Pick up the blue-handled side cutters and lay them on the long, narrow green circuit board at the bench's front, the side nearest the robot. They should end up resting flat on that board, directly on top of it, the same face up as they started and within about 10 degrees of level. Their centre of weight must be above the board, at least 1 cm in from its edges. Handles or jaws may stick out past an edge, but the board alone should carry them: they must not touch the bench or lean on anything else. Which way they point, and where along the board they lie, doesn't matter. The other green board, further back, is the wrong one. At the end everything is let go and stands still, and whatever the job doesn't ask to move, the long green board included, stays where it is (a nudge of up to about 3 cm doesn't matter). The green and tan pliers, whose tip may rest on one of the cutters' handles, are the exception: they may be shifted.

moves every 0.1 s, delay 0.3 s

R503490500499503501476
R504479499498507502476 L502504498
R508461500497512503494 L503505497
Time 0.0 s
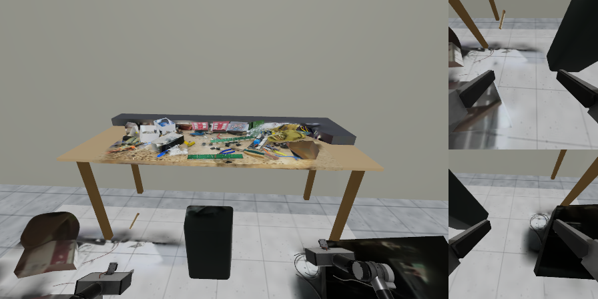C526 R600696397500566575600499501082e606660253 L391706380497566575600502502082e389662234 E500526

R510448500495516505500 L502503498
R512441501495518505500 L501503498
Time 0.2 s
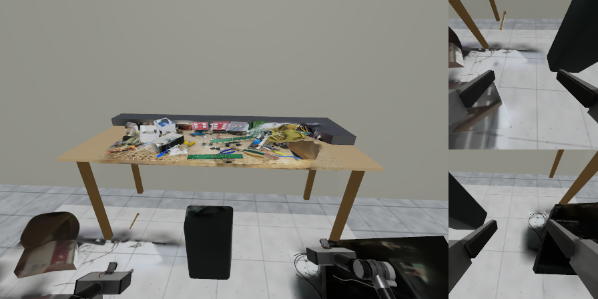C526 R602693397503568574600499497063e605659254 L391706380497566575600503502082e389662234 E500526

R512437502496518505500 L501503498
R512436503496518505500 L501502499
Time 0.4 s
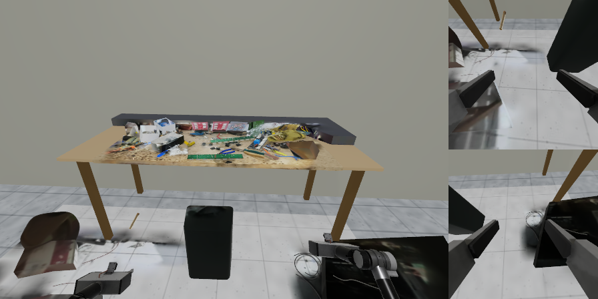C526 R605684396509571570599501486060e602658259 L391706380497566575600503502082e389662234 E500526

R513436502495519505500
R513436502495519505500
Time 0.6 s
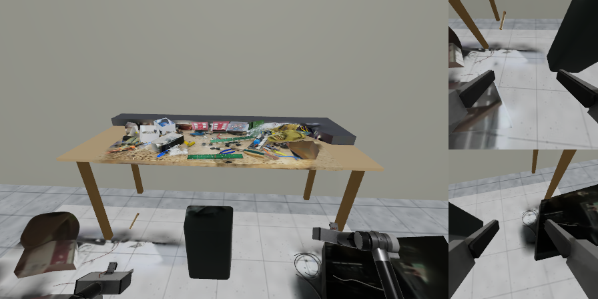C526 R609671396517574565596503472060e597656268 L391706380497566575600503502082e389662234 E500526

R512436503496518505500
R512436503496518505500
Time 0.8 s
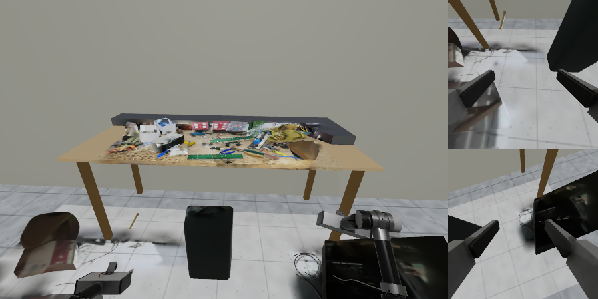C526 R613658396524577559590505457060e594650279 L391706380497566575600503502082e389662234 E500526

R513436503495518505500
R513435502495518505500
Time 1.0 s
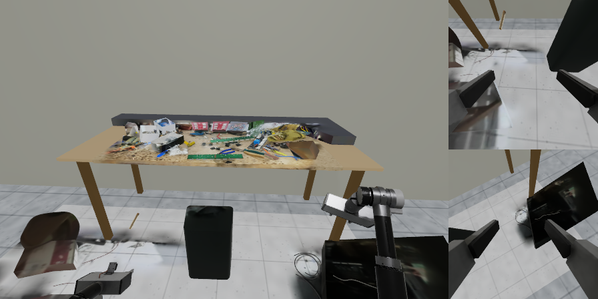C526 R617644396530580551582506443060e592643291 L391706380497566575600503502082e389662234 E500526

R514435502496518504500
R514436502495518504500
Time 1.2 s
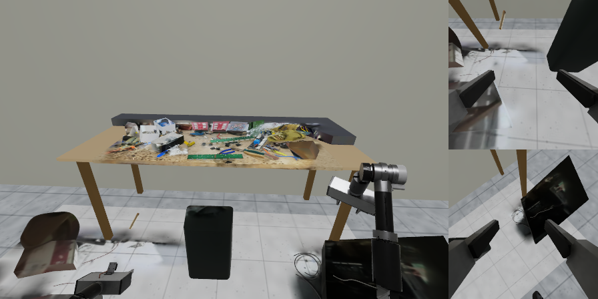C526 R620631396534584543573506431060e591633302 L391706380497566575600503502082e389662234 E500526

R514436501495518505500
R511449500500514503500
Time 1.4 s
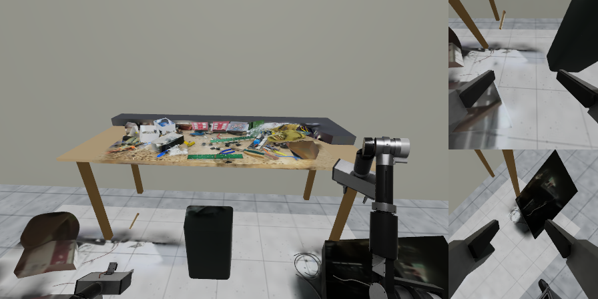C526 R623618395537587534561505421060e591620313 L391706380497566575600503502082e389662234 E500526

R504472501498507502500
R503479498500505501500e494473500
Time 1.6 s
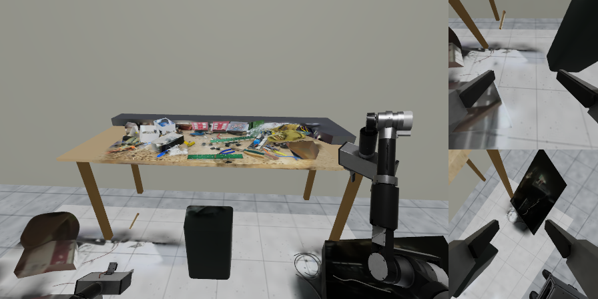C526 R627605395538589525549503413060e592607320 L392707380497566575600503501082e389662234 E500526

R501483500499504502500 L500503500
R497492503495502503500 L500505499
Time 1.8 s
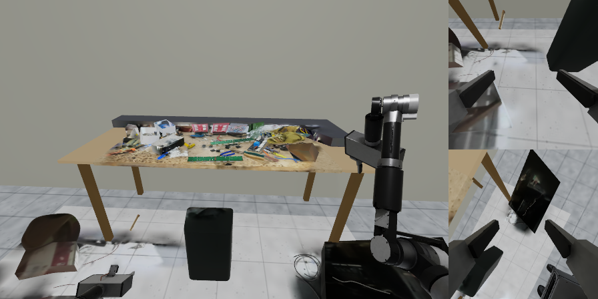C526 R630599395539590521540504408060e592600323 L392710380497566575600503501082e389662234 E500526

R498490502496503502500 L500507499
R501485501497504502500 L501508500
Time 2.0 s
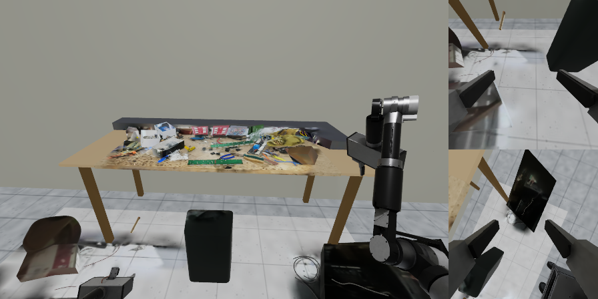C526 R632601395539590519536504407060e592600323 L392715380497566575600503501082e390662234 E500526

R500490500 L501510499
R498496500 L501509499
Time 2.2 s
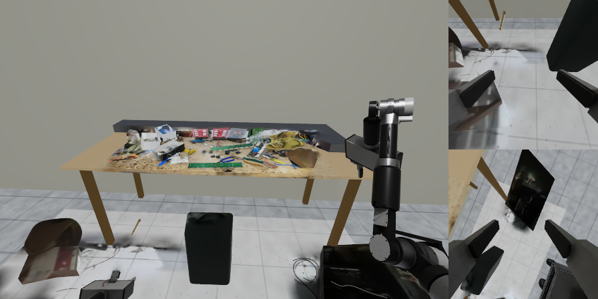C526 R631604395538591516534502406060e592600324 L392719380497567575600503501082e391662234 E500526

R497500501e498503500 L500510499e501502500
R497501501 L500511500
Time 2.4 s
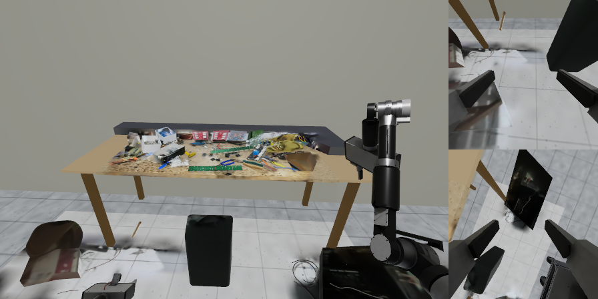C526 R632606395538592513531501405060e593600324 L392724380497567575600503501082e392663235 E500526

R497501500e498505500 L500508500
R498501500e499505500 L500505500e500504500
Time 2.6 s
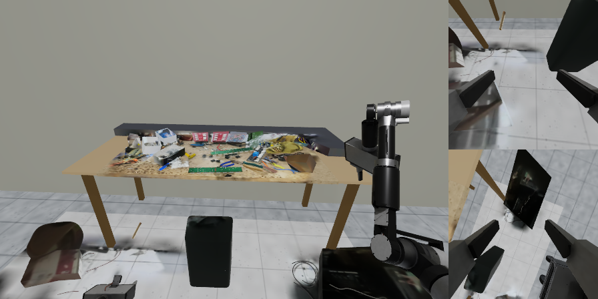C526 R632607395538592512531500405060e593600324 L392725380497567574600503501082e392662235 E500526

L501504500
L500502500
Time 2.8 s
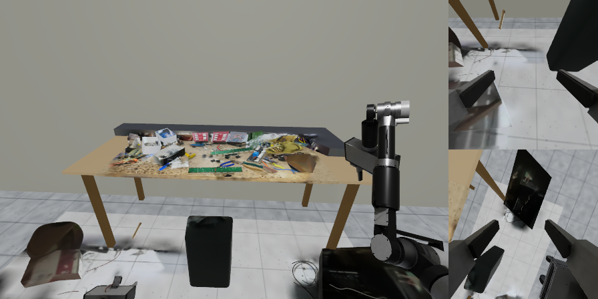C526 R632607395538592512531500405060e593600324 L392727380497567575600503501082e392662235 E500526

hold
B505500506
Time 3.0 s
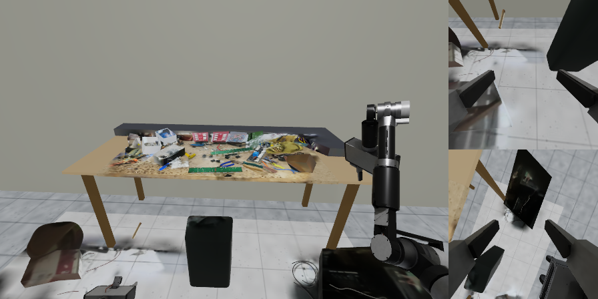C526 R632607395537592512531500405060e593600324 L392727380497567575600503501082e392662235 E500526

B510501511
B515501515
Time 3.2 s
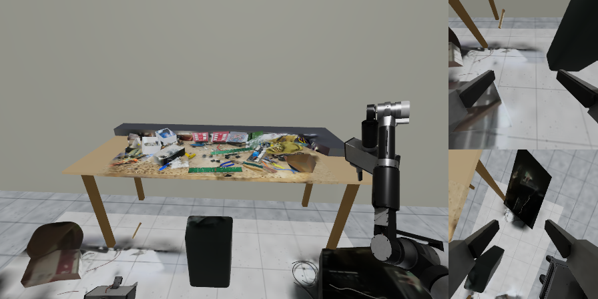C526 R632607395537592512531500405060e593600324 L392727380497567575600503501082e393662235 E500526

B518501518
B519502520
B519502520
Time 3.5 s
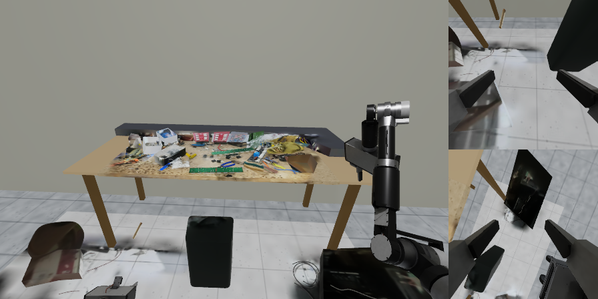C526 R632607395537592512531500405060e593600324 L392728380497567575600503501082e393662235 E500526

B519502520
B519502520
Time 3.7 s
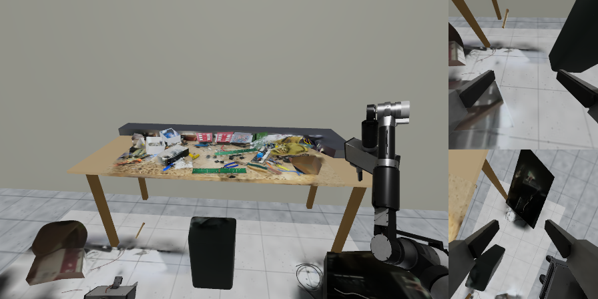C526 R632607395537592512531500405060e593600324 L392728380497567575600503501082e393662235 E500526

B518502520
B518502520
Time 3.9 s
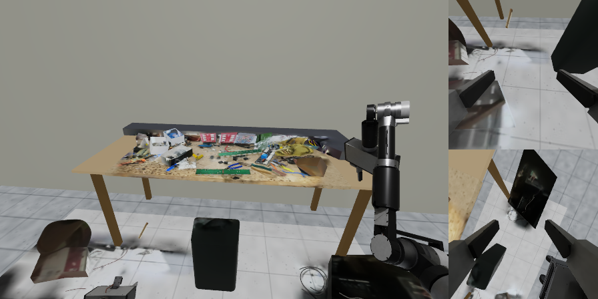C526 R632607395537592512531500405060e593600324 L392728380497567575600503501082e393662235 E500526

B518502520
B519502521
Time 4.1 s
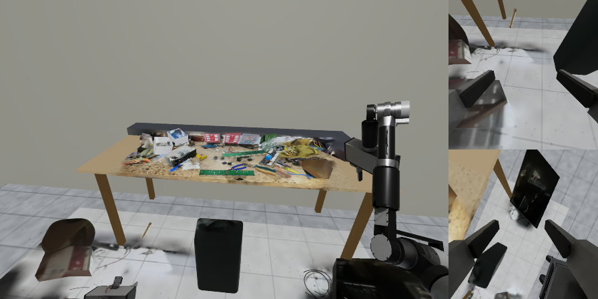C526 R632607395537592512531500405060e593600324 L392728380497567575600503501082e393662235 E500526

B519502521
B519502521
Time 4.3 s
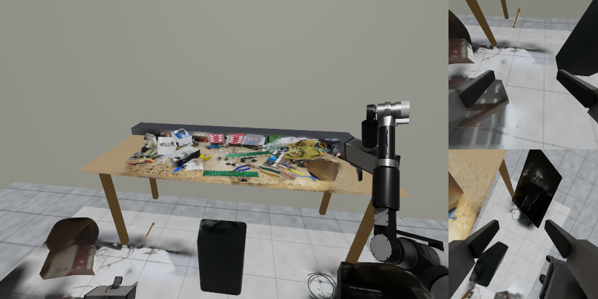C526 R632607395537592512531500405060e593600324 L392727380497567575600503501082e393662235 E500526

B519503520
B519503520
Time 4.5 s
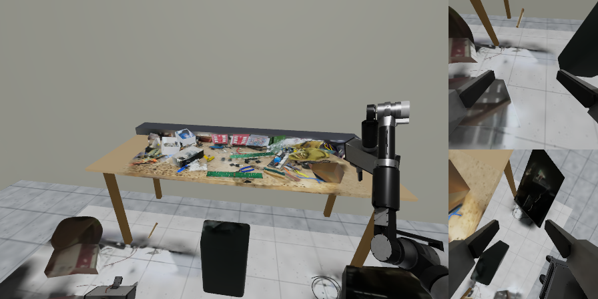C526 R632607395537592512531500405060e593600324 L392727380497567575600503501082e393662235 E500526

B519503520
B519502520
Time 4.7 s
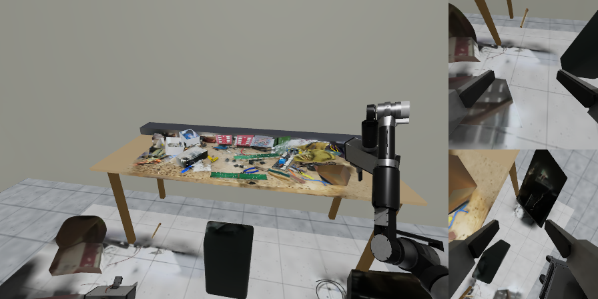C526 R632607395537592512531500405060e593600324 L392727380497567575600503501082e393662235 E500526

B519502520
B519502520
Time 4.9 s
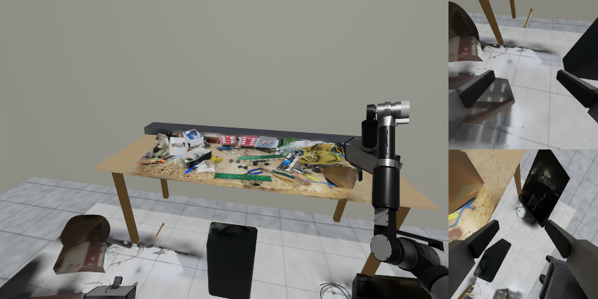C526 R632607395537592512531500405060e593600324 L392727380497567575600503501082e393662235 E500526

B519502520
B519502521
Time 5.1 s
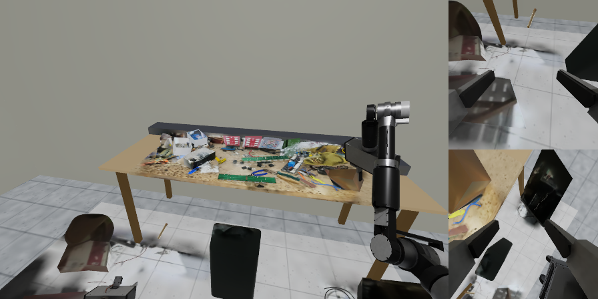C526 R632607395537592512531500405060e593600324 L392727380497567575600503501082e393662235 E500526

B519502521
B519502521
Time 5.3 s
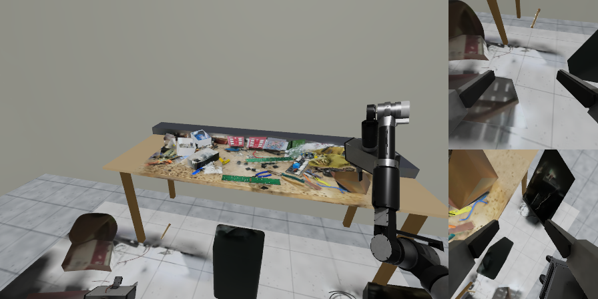C526 R632607395537592512531500405060e593600324 L392727380497567575600503501082e393662235 E500526

B519502520
B519502520
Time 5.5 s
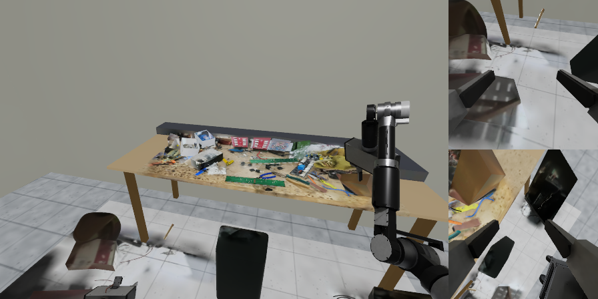C526 R632607395537592512531500405060e593600324 L392727380497567575600503501082e393662235 E500526

B519502520
B519502520
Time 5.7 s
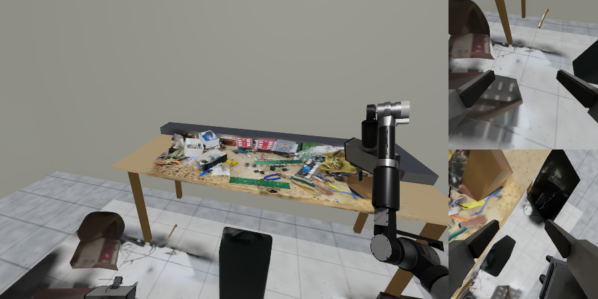C526 R632607395537592512531500405060e593600324 L392727380497567575600503501082e393662235 E500526

B519502520
B519502520
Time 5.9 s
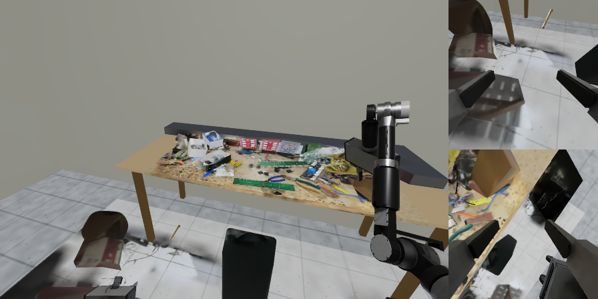C526 R632607395537592512531500405060e593600324 L392727380497567575600503501082e393662235 E500526

B519502520
B519502521
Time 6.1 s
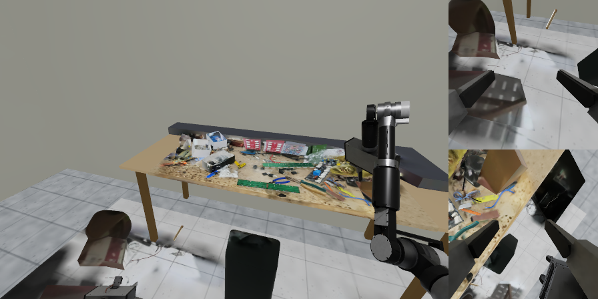C526 R632607395537592512531500405060e593600324 L392727380497567575600503501082e393662235 E500526

B519502521
B520502520
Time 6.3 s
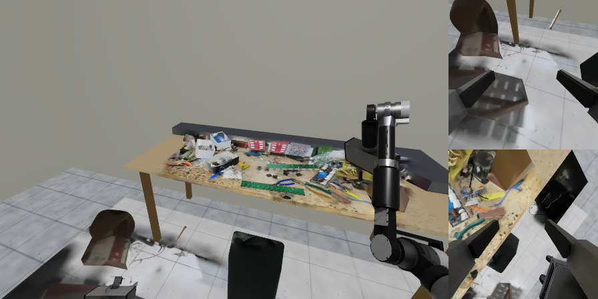C526 R632607395537592512531500405060e593600324 L392727380497567575600503501082e393662235 E500526

B520502520
B520502520
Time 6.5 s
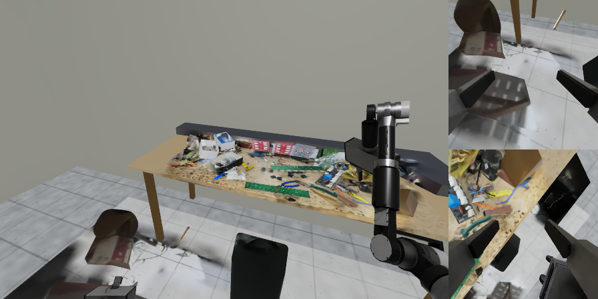C526 R632607395537592512531500405060e593600324 L392727380497567575600503501082e393662235 E500526

B519502520
B519502520
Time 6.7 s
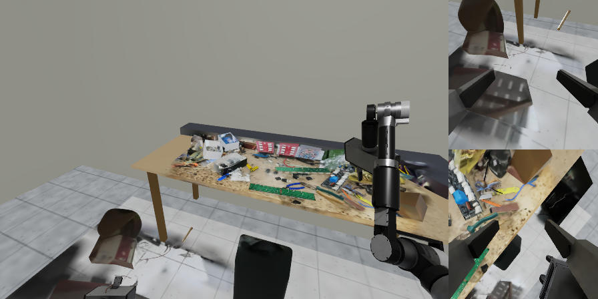C526 R632607395537592512531500405060e593600324 L392727380497567575600503501082e393662235 E500526

B519502521
B519502521
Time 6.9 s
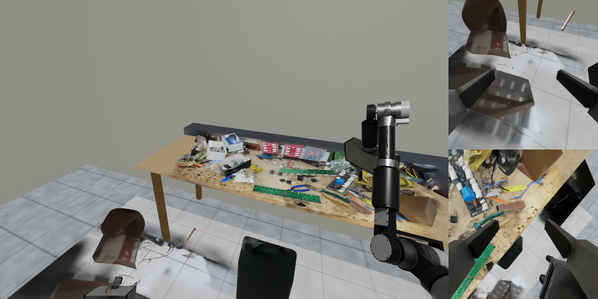C526 R632607395537592512531500405060e593600324 L392727380497567575600503501082e393662235 E500526

B519502520
B519502520
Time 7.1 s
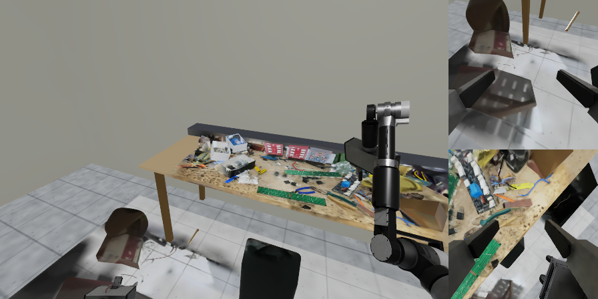C526 R632607395537592512531500405060e593600324 L392727380497567575600503501082e393662235 E500526

B519502520
B519502520
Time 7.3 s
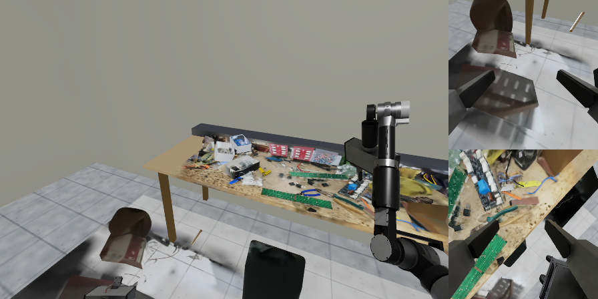C526 R632607395537592512531500405060e593600324 L392727380497567575600503501082e393662235 E500526

B519502521
B519502521
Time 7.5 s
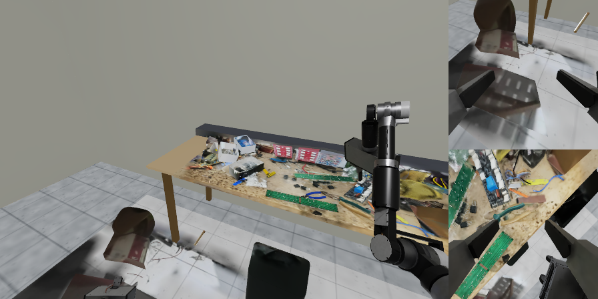C526 R632607395537592512531500405060e593600324 L392727380497567575600503501082e393662235 E500526

B519502521
B519502520
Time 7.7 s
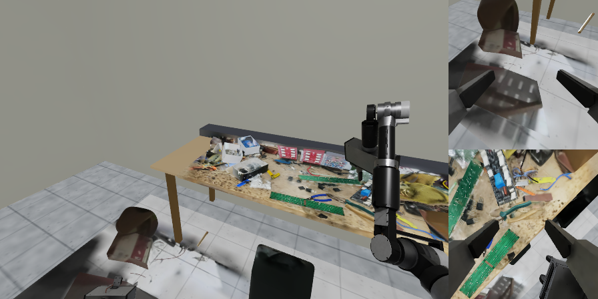C526 R632607395537592512531500405060e593600324 L392727380497567575600503501082e393662235 E500526

B520502520
B520502520
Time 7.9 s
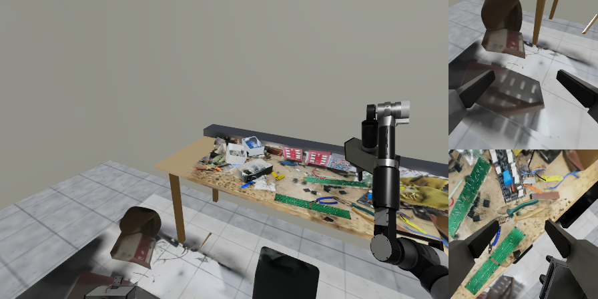C526 R632607395537592512531500405060e593600324 L392727380497567575600503501082e393662235 E500526

B520502520
B519502520
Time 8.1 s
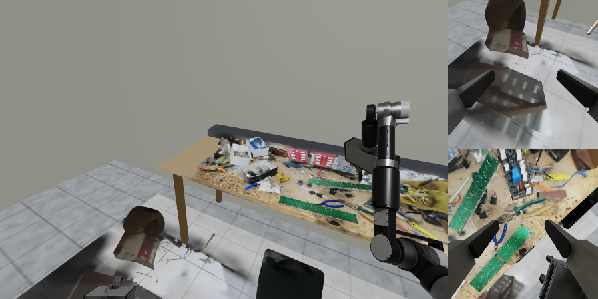C526 R632607395537592512531500405060e593600324 L392727380497567575600503501082e393662235 E500526

B519502520
B514501515
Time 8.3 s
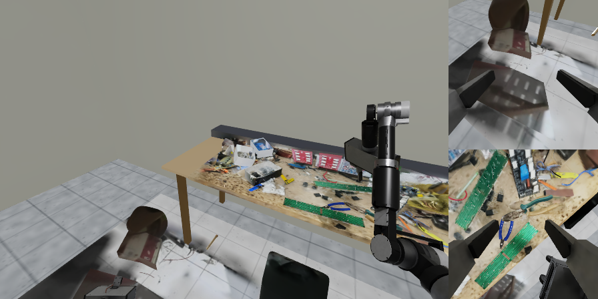C526 R632607395537592512531500405060e593600324 L392727380497567575600503501082e393662235 E500526

B509501510
B505501505
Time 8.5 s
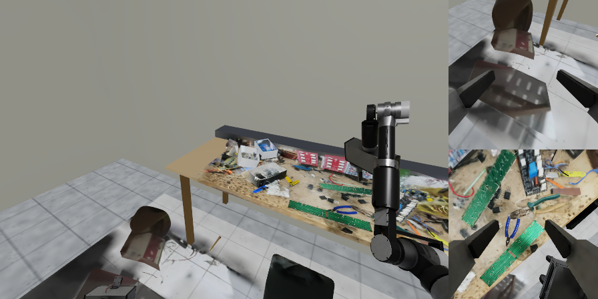C526 R632607395537592512531500405060e593600323 L392727380497567575600503501082e393662235 E500526

hold
hold
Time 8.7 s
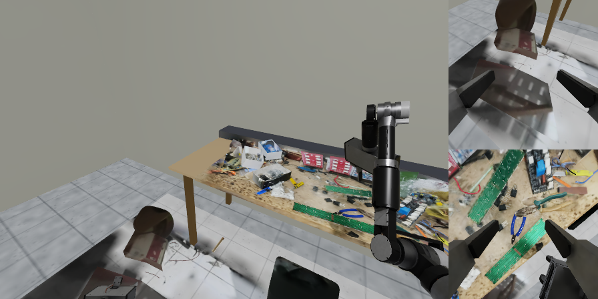C526 R632607395537592512531500405060e593600323 L392727380497567575600503501082e393662235 E500526

hold
hold
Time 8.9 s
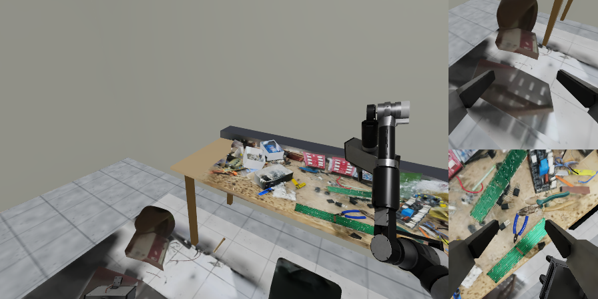C526 R632607395537592512531500405060e593600324 L392727380497567575600503501082e393662235 E500526

R500505501500501502500
R501511502499503504500
R501521503498506507500
R501528503498507510500
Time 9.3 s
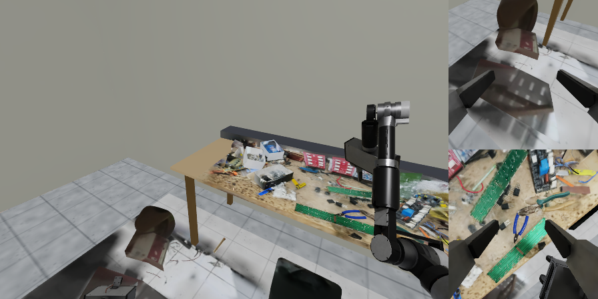C526 R632607395537592512531500405060e593600324 L392727380497567575600503501082e393662235 E500526

R501531502498508512500
R501532502498509512500
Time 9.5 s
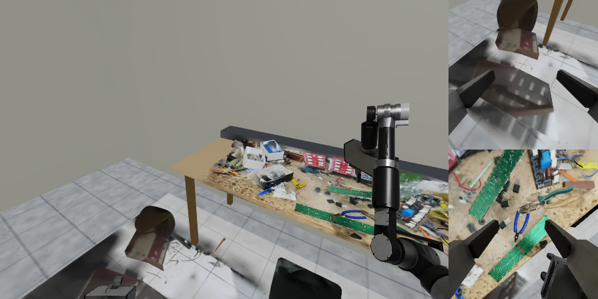C526 R631611396533594510528501404060e593600324 L392727380497567575600503501082e393662235 E500526

R501532502498509512500
R500533501498509512500
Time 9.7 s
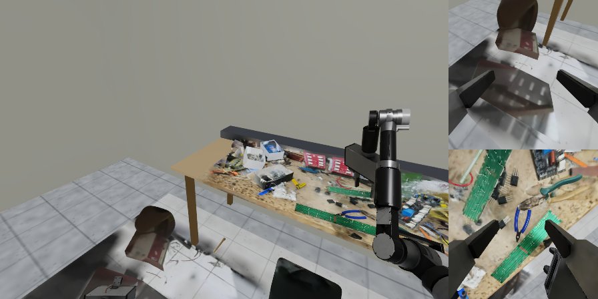C526 R631617397526596507522501403060e594599324 L392727380497567575600503501082e393662235 E500526

R500528500498507510500
R500523499498506509500
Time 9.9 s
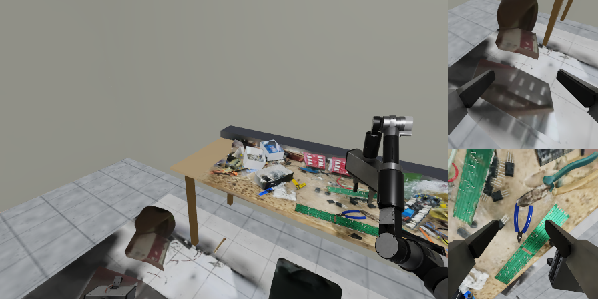C526 R631624397517598504515502401060e596599324 L392727380497567575600503501082e393662235 E500526

R500515500499504506500
R500509500500502503500
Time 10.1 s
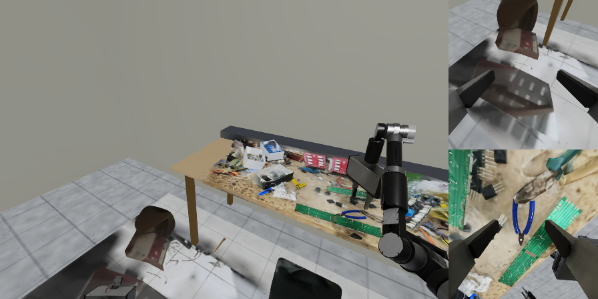C526 R631631398509600502509501400060e598599323 L392727380497567575600503501082e393662235 E500526

R500504500e507503498
Re506502499
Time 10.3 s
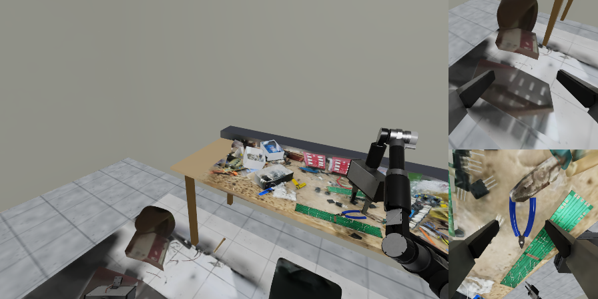C526 R631635397503600501505501400060e600600323 L392727380497567575600503501082e393662235 E500526

R502500499
hold
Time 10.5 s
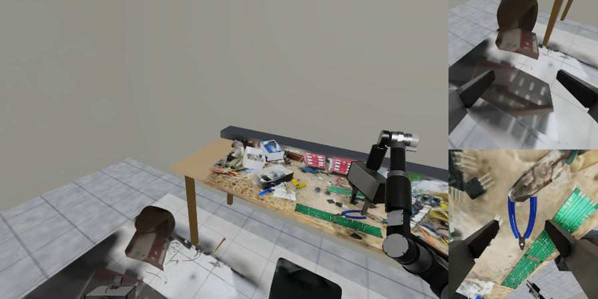C526 R631637398501600501504501400060e600600323 L392727380497567575600503501082e393662235 E500526

hold
hold
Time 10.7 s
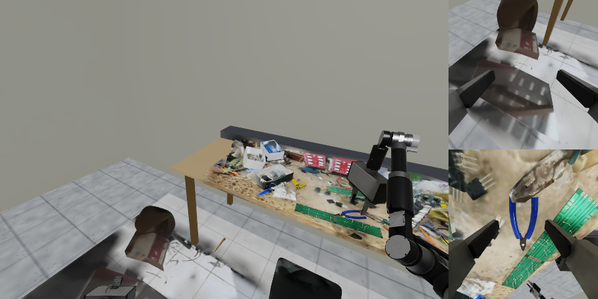C526 R631637398501600501503501400060e602601323 L392727380497567575600503501082e393662235 E500526

R501504500
R503508500
R503509499499501501500
R503509499
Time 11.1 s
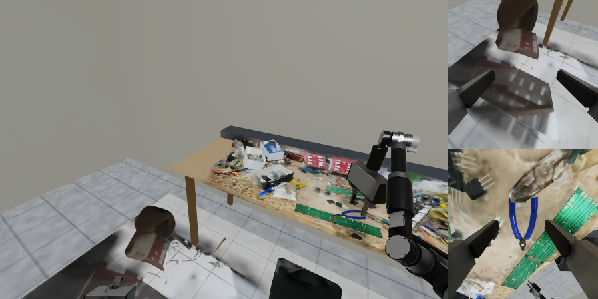C526 R631638398501600501503501400060e602601323 L392727380497567575600503501082e393662235 E500526

R503509500
R502509499
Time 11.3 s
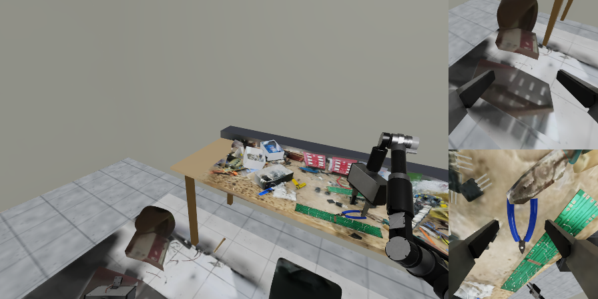C526 R632639397501600501503501400060e602602322 L392727380497567575600503501082e393662235 E500526

R501508499
R500509500
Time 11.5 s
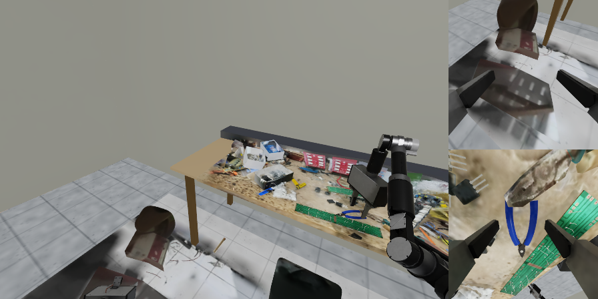C526 R633641397501600500503500400060e602602322 L392727380497567575600503501082e393662235 E500526

R500507500
R500505500e506505497
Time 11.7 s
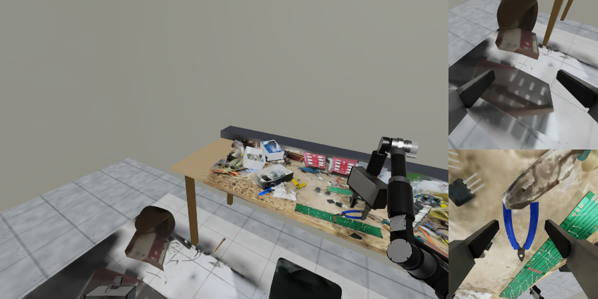C526 R633643397501600500503500400060e603603322 L392727380497567575600503501082e393662235 E500526

R500504500e506505498
R503503499
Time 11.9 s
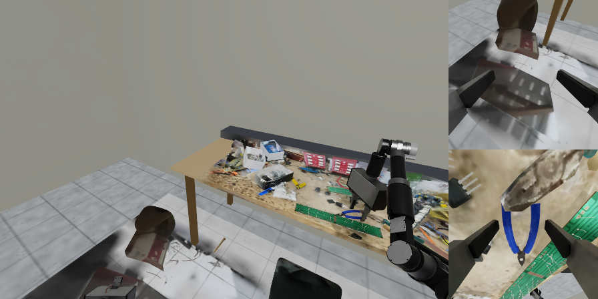C526 R633645397501600500503500400060e603604321 L392727380497567575600503501082e393662235 E500526

hold
hold
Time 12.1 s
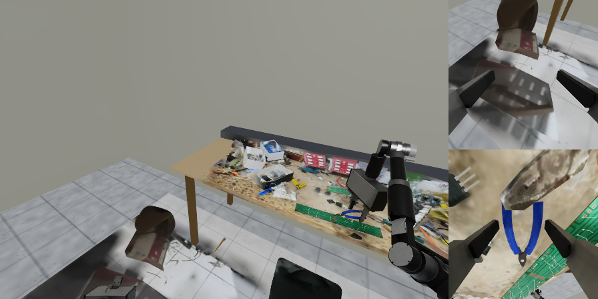C526 R633646398500600501503501400060e604605321 L392727380497567575600503501082e393662235 E500526

hold
hold
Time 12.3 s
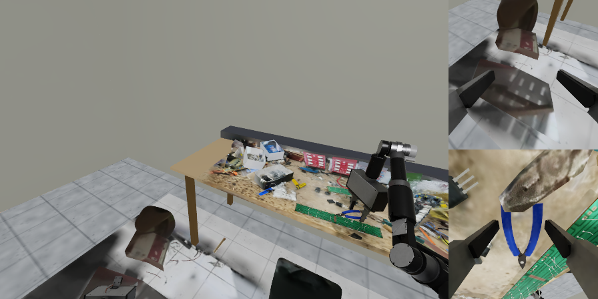C526 R633646398500600501503501400060e604605321 L392727380497567575600503501082e393662235 E500526

R500499499
R500498499
R500499500500500500495
R500500500500500500495
R500499500500500500489
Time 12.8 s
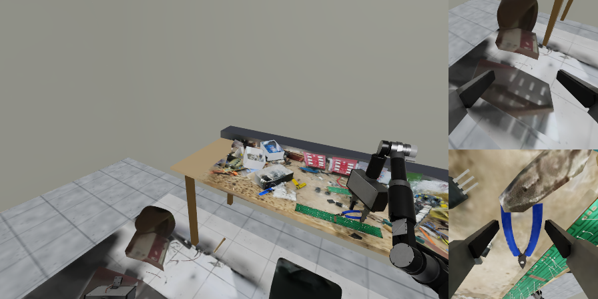C526 R633646398500600501502501400060e604605321 L392727380497567575600503501082e393662235 E500526

R500499500500500500489
R500500500500500500489
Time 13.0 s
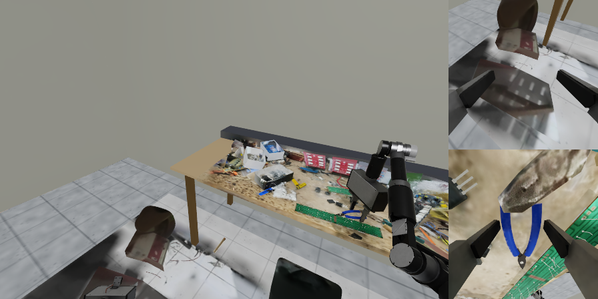C526 R633646397500600500502500400056e604605321 L392727380497567575600503501082e393662235 E500526

R500500500500500500489
R500500500500500500489
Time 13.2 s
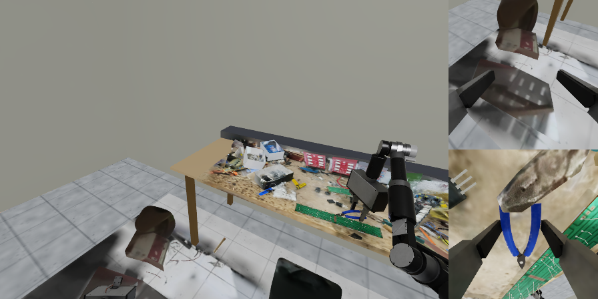C526 R633646397500600500502500400048e604605321 L392727380497567575600503501082e393662235 E500526

R500500500500500500489
R500500500500500500489
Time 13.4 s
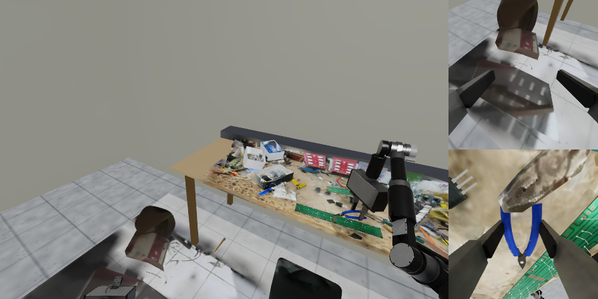C526 R633646397500600500502500400041e604605321 L392727380497567575600503501082e393662235 E500526

R500500500500500500495
R500500500500500500495
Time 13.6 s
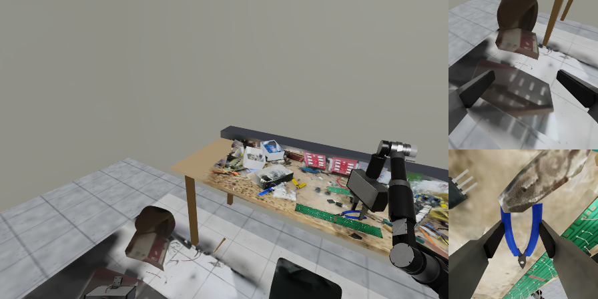C526 R633646397500600500502500400040e604605321 L392727380497567575600503501082e393662235 E500526

R498499500500500500495
R495497500500500500505
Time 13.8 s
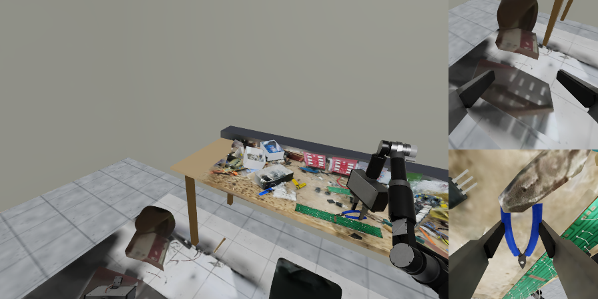C526 R633646397500600500502500400040e604605321 L392727380497567575600503501082e393662235 E500526

R493495500
R492494500
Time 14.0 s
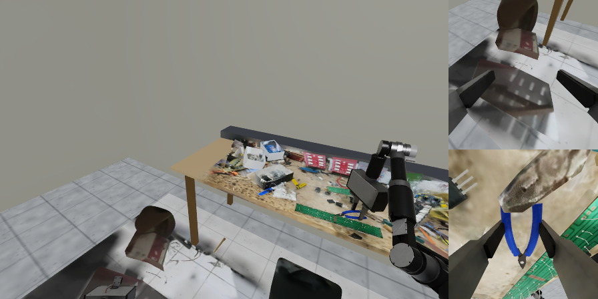C526 R633646397500600500502500400040e604605321 L392727380497567575600503501082e393662235 E500526

R494492500
R497489499
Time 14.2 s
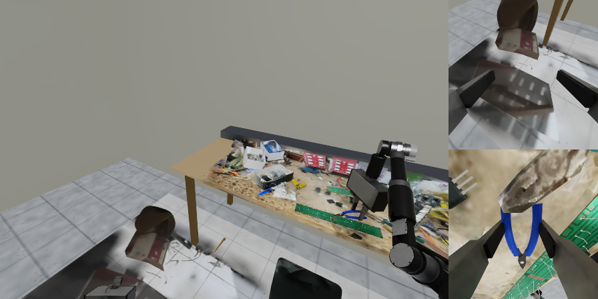C526 R633646397500600500502500400040e604605321 L392727380497567575600503501082e393662235 E500526

R494485495
R490481491
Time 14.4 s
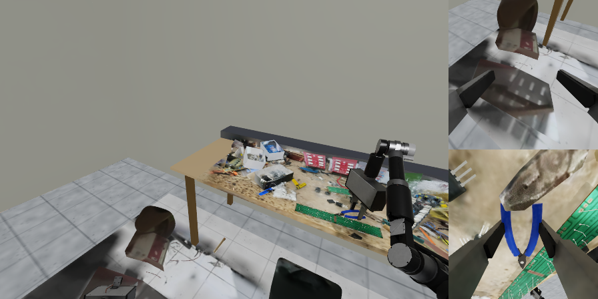C526 R631644397500600500502500400040e603605321 L392727380497567575600503501082e393662235 E500526

R486486486501501500500
R483493481e492519492
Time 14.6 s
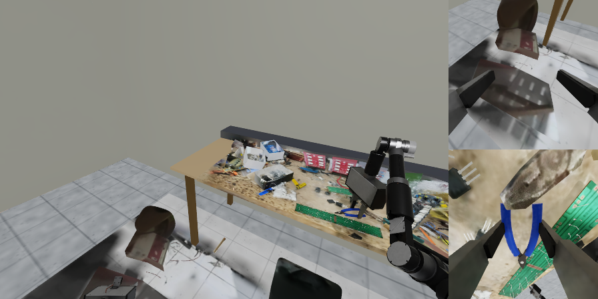C526 R630642396500600500502500400040e602604321 L392727380497567575600503501082e393662235 E500526

R484500482e495519491
R489505486
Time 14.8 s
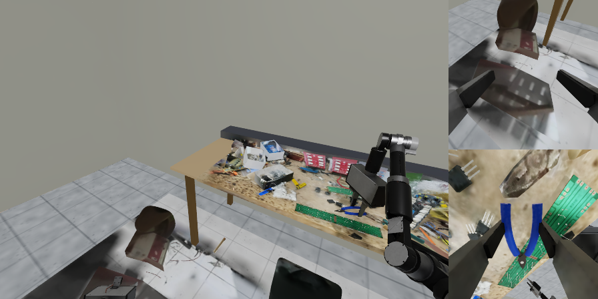C526 R628637394500600500501500400040e601605321 L392727380497567575600503501082e393662235 E500526

R493505491
R496505495
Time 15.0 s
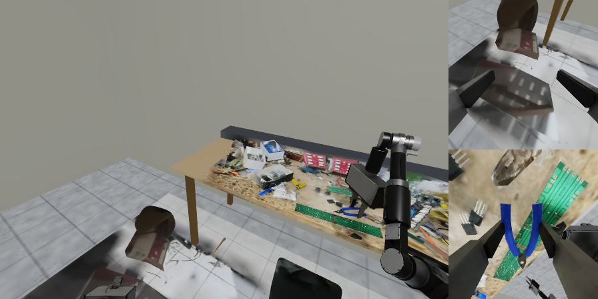C526 R624636390500600501501501400040e599609319 L392727380497567575600503501082e393662235 E500526

R498503498
hold
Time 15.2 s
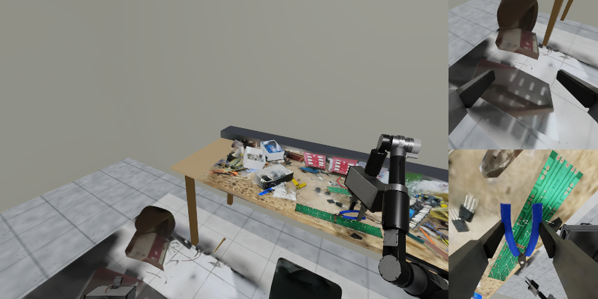C526 R622637387500600501501501400040e598612318 L392727380497567575600503501082e393662235 E500526

hold
hold
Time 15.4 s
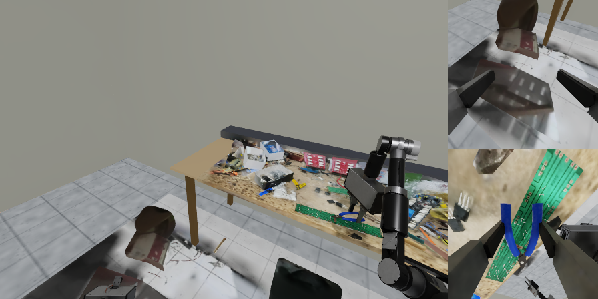C526 R621638386500600501501501400040e597613317 L392727380497567575600503501082e393662235 E500526

R501504500
R503508500500501499500
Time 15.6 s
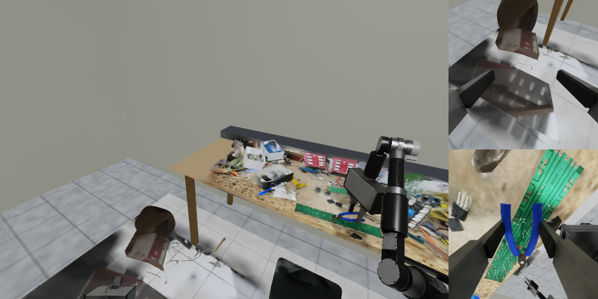C526 R621638386500600501501501400040e597613317 L392727380497567575600503501082e393662235 E500526

R502505499
R501505499
R502508500
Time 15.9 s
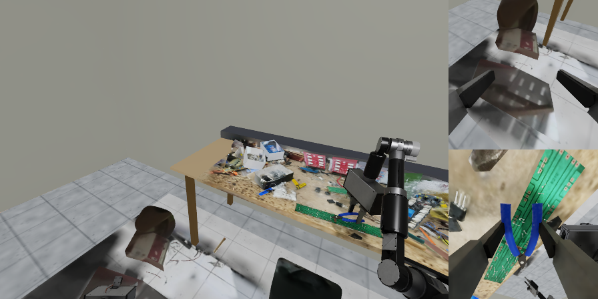C526 R621639386500600501501501400040e597614317 L392727380497567575600503501082e393662235 E500526

R502505500
R501504500
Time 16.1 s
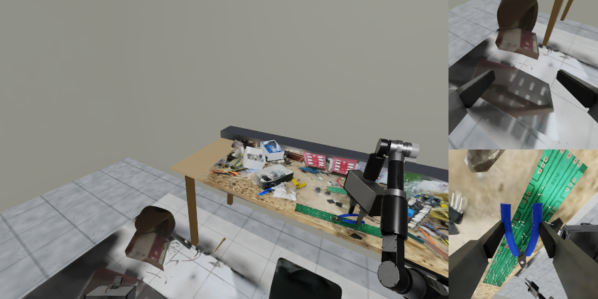C526 R622640386501600500500500400040e597614316 L392727380497567575600503501082e393662235 E500526

R500505500
R500504500
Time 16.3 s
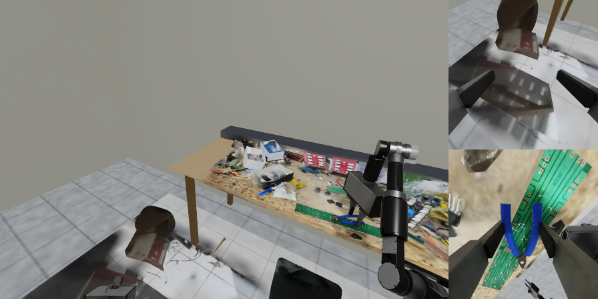C526 R622641386501600500500500400040e597615316 L392727380497567575600503501082e393662235 E500526

R500503500
hold
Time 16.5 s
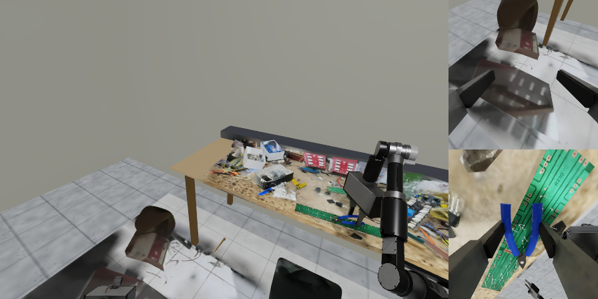C526 R622642386501600501501501400040e597615316 L392727380497567575600503501082e393662235 E500526

hold
hold
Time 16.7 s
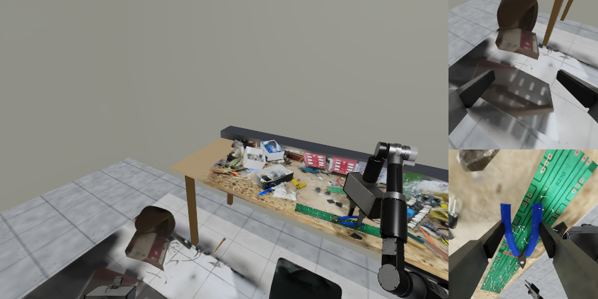C526 R622643386501600501501501400040e597616315 L392727380497567575600503501082e393662235 E500526

hold
R500500500500500500519
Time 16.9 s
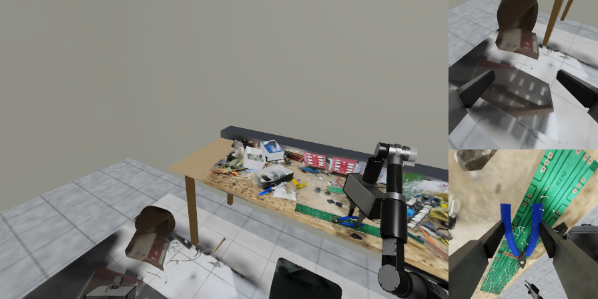C526 R622643386501600500501500400040e597616315 L392727380497567575600503501082e393662235 E500526

R500500500500500500519
R500500500500500500505
hold
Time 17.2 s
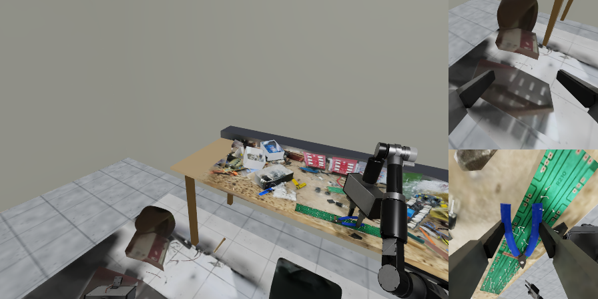C526 R622643386501600500501500400047e597616315 L392727380497567575600503501082e393662235 E500526

hold
hold
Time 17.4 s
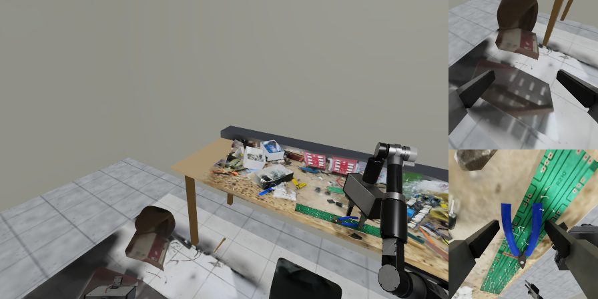C526 R622643386501600500501500400059e597616315 L392727380497567575600503501082e393662235 E500526

R500491500
R500482500
R500467501
R500455501
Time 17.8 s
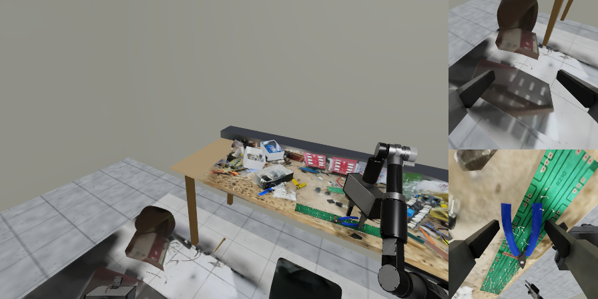C526 R622643386501600500501500400059e597616316 L392727380497567575600503501082e393662235 E500526

R501458501
R501464501
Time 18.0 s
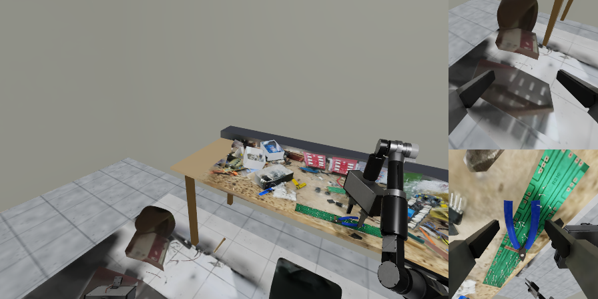C526 R621638386501600500500500400059e597613317 L392727380497567575600503501082e393662235 E500526

R501474501
R501483501
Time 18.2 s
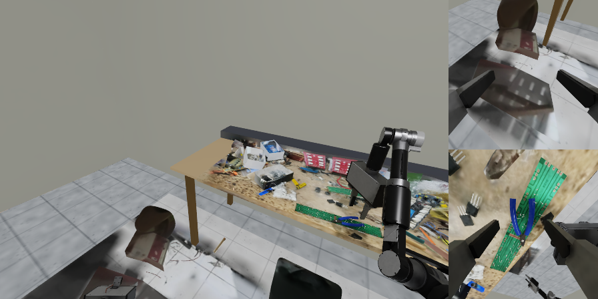C526 R621628386501600501500501400059e598608320 L392727380497567575600503501082e393662235 E500526

R500492501
hold
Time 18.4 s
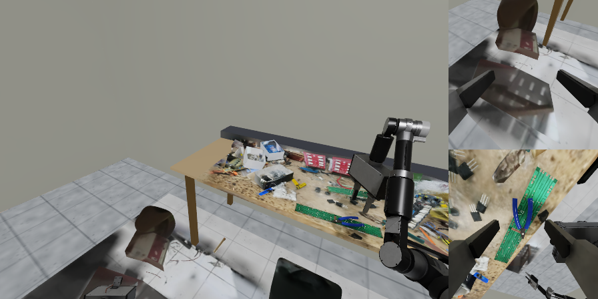C526 R621621386501600501500501400059e598604322 L392727380497567575600503501082e393662235 E500526

hold
hold
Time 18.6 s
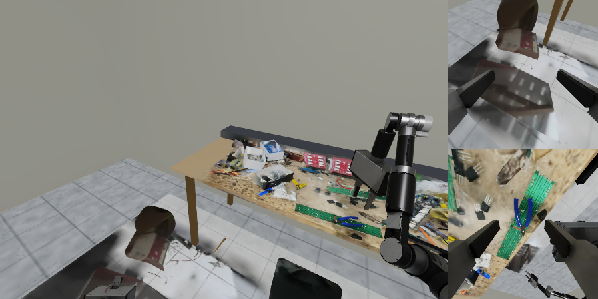C526 R621619386501600501500501400059e599602323 L392727380497567575600503501082e393662235 E500526

hold
hold
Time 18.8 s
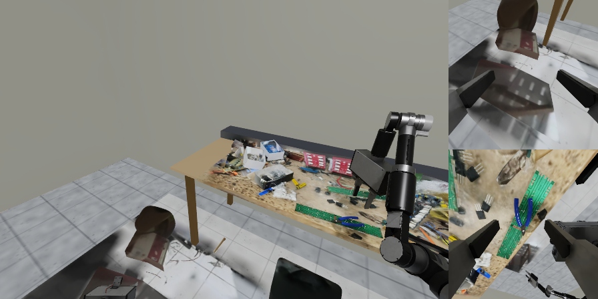C526 R621619386501600501500501400059e599601323 L392727380497567575600503501082e393662235 E500526

hold
hold
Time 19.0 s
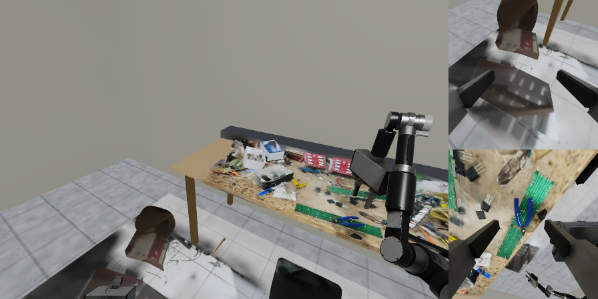C526 R621619386501600501500501400059e599601323 L392727380497567575600503501082e393662235 E500526

hold
hold
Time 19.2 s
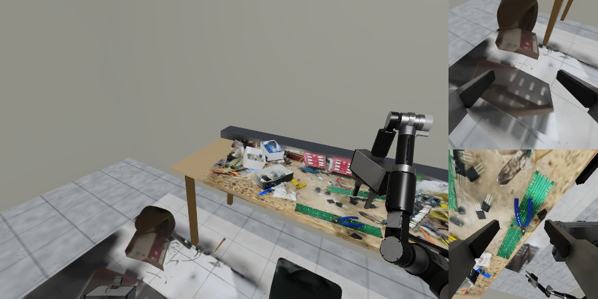C526 R621619386501600501500501400059e599601323 L392727380497567575600503501082e393662235 E500526

hold
hold
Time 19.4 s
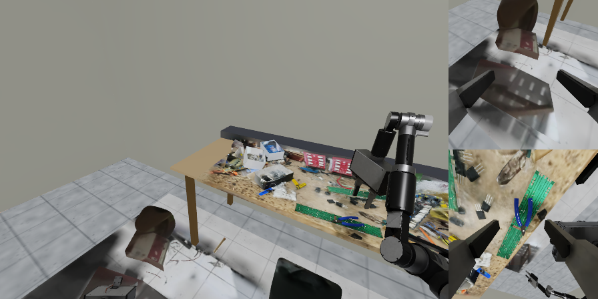C526 R621619386501600501500501400059e599601323 L392727380497567575600503501082e393662235 E500526

hold
hold
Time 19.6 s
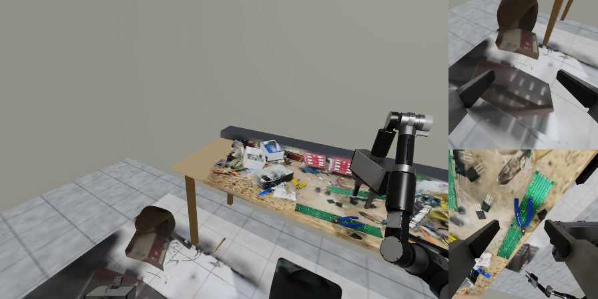C526 R621619386501600501500501400059e599601323 L392727380497567575600503501082e393662235 E500526

done
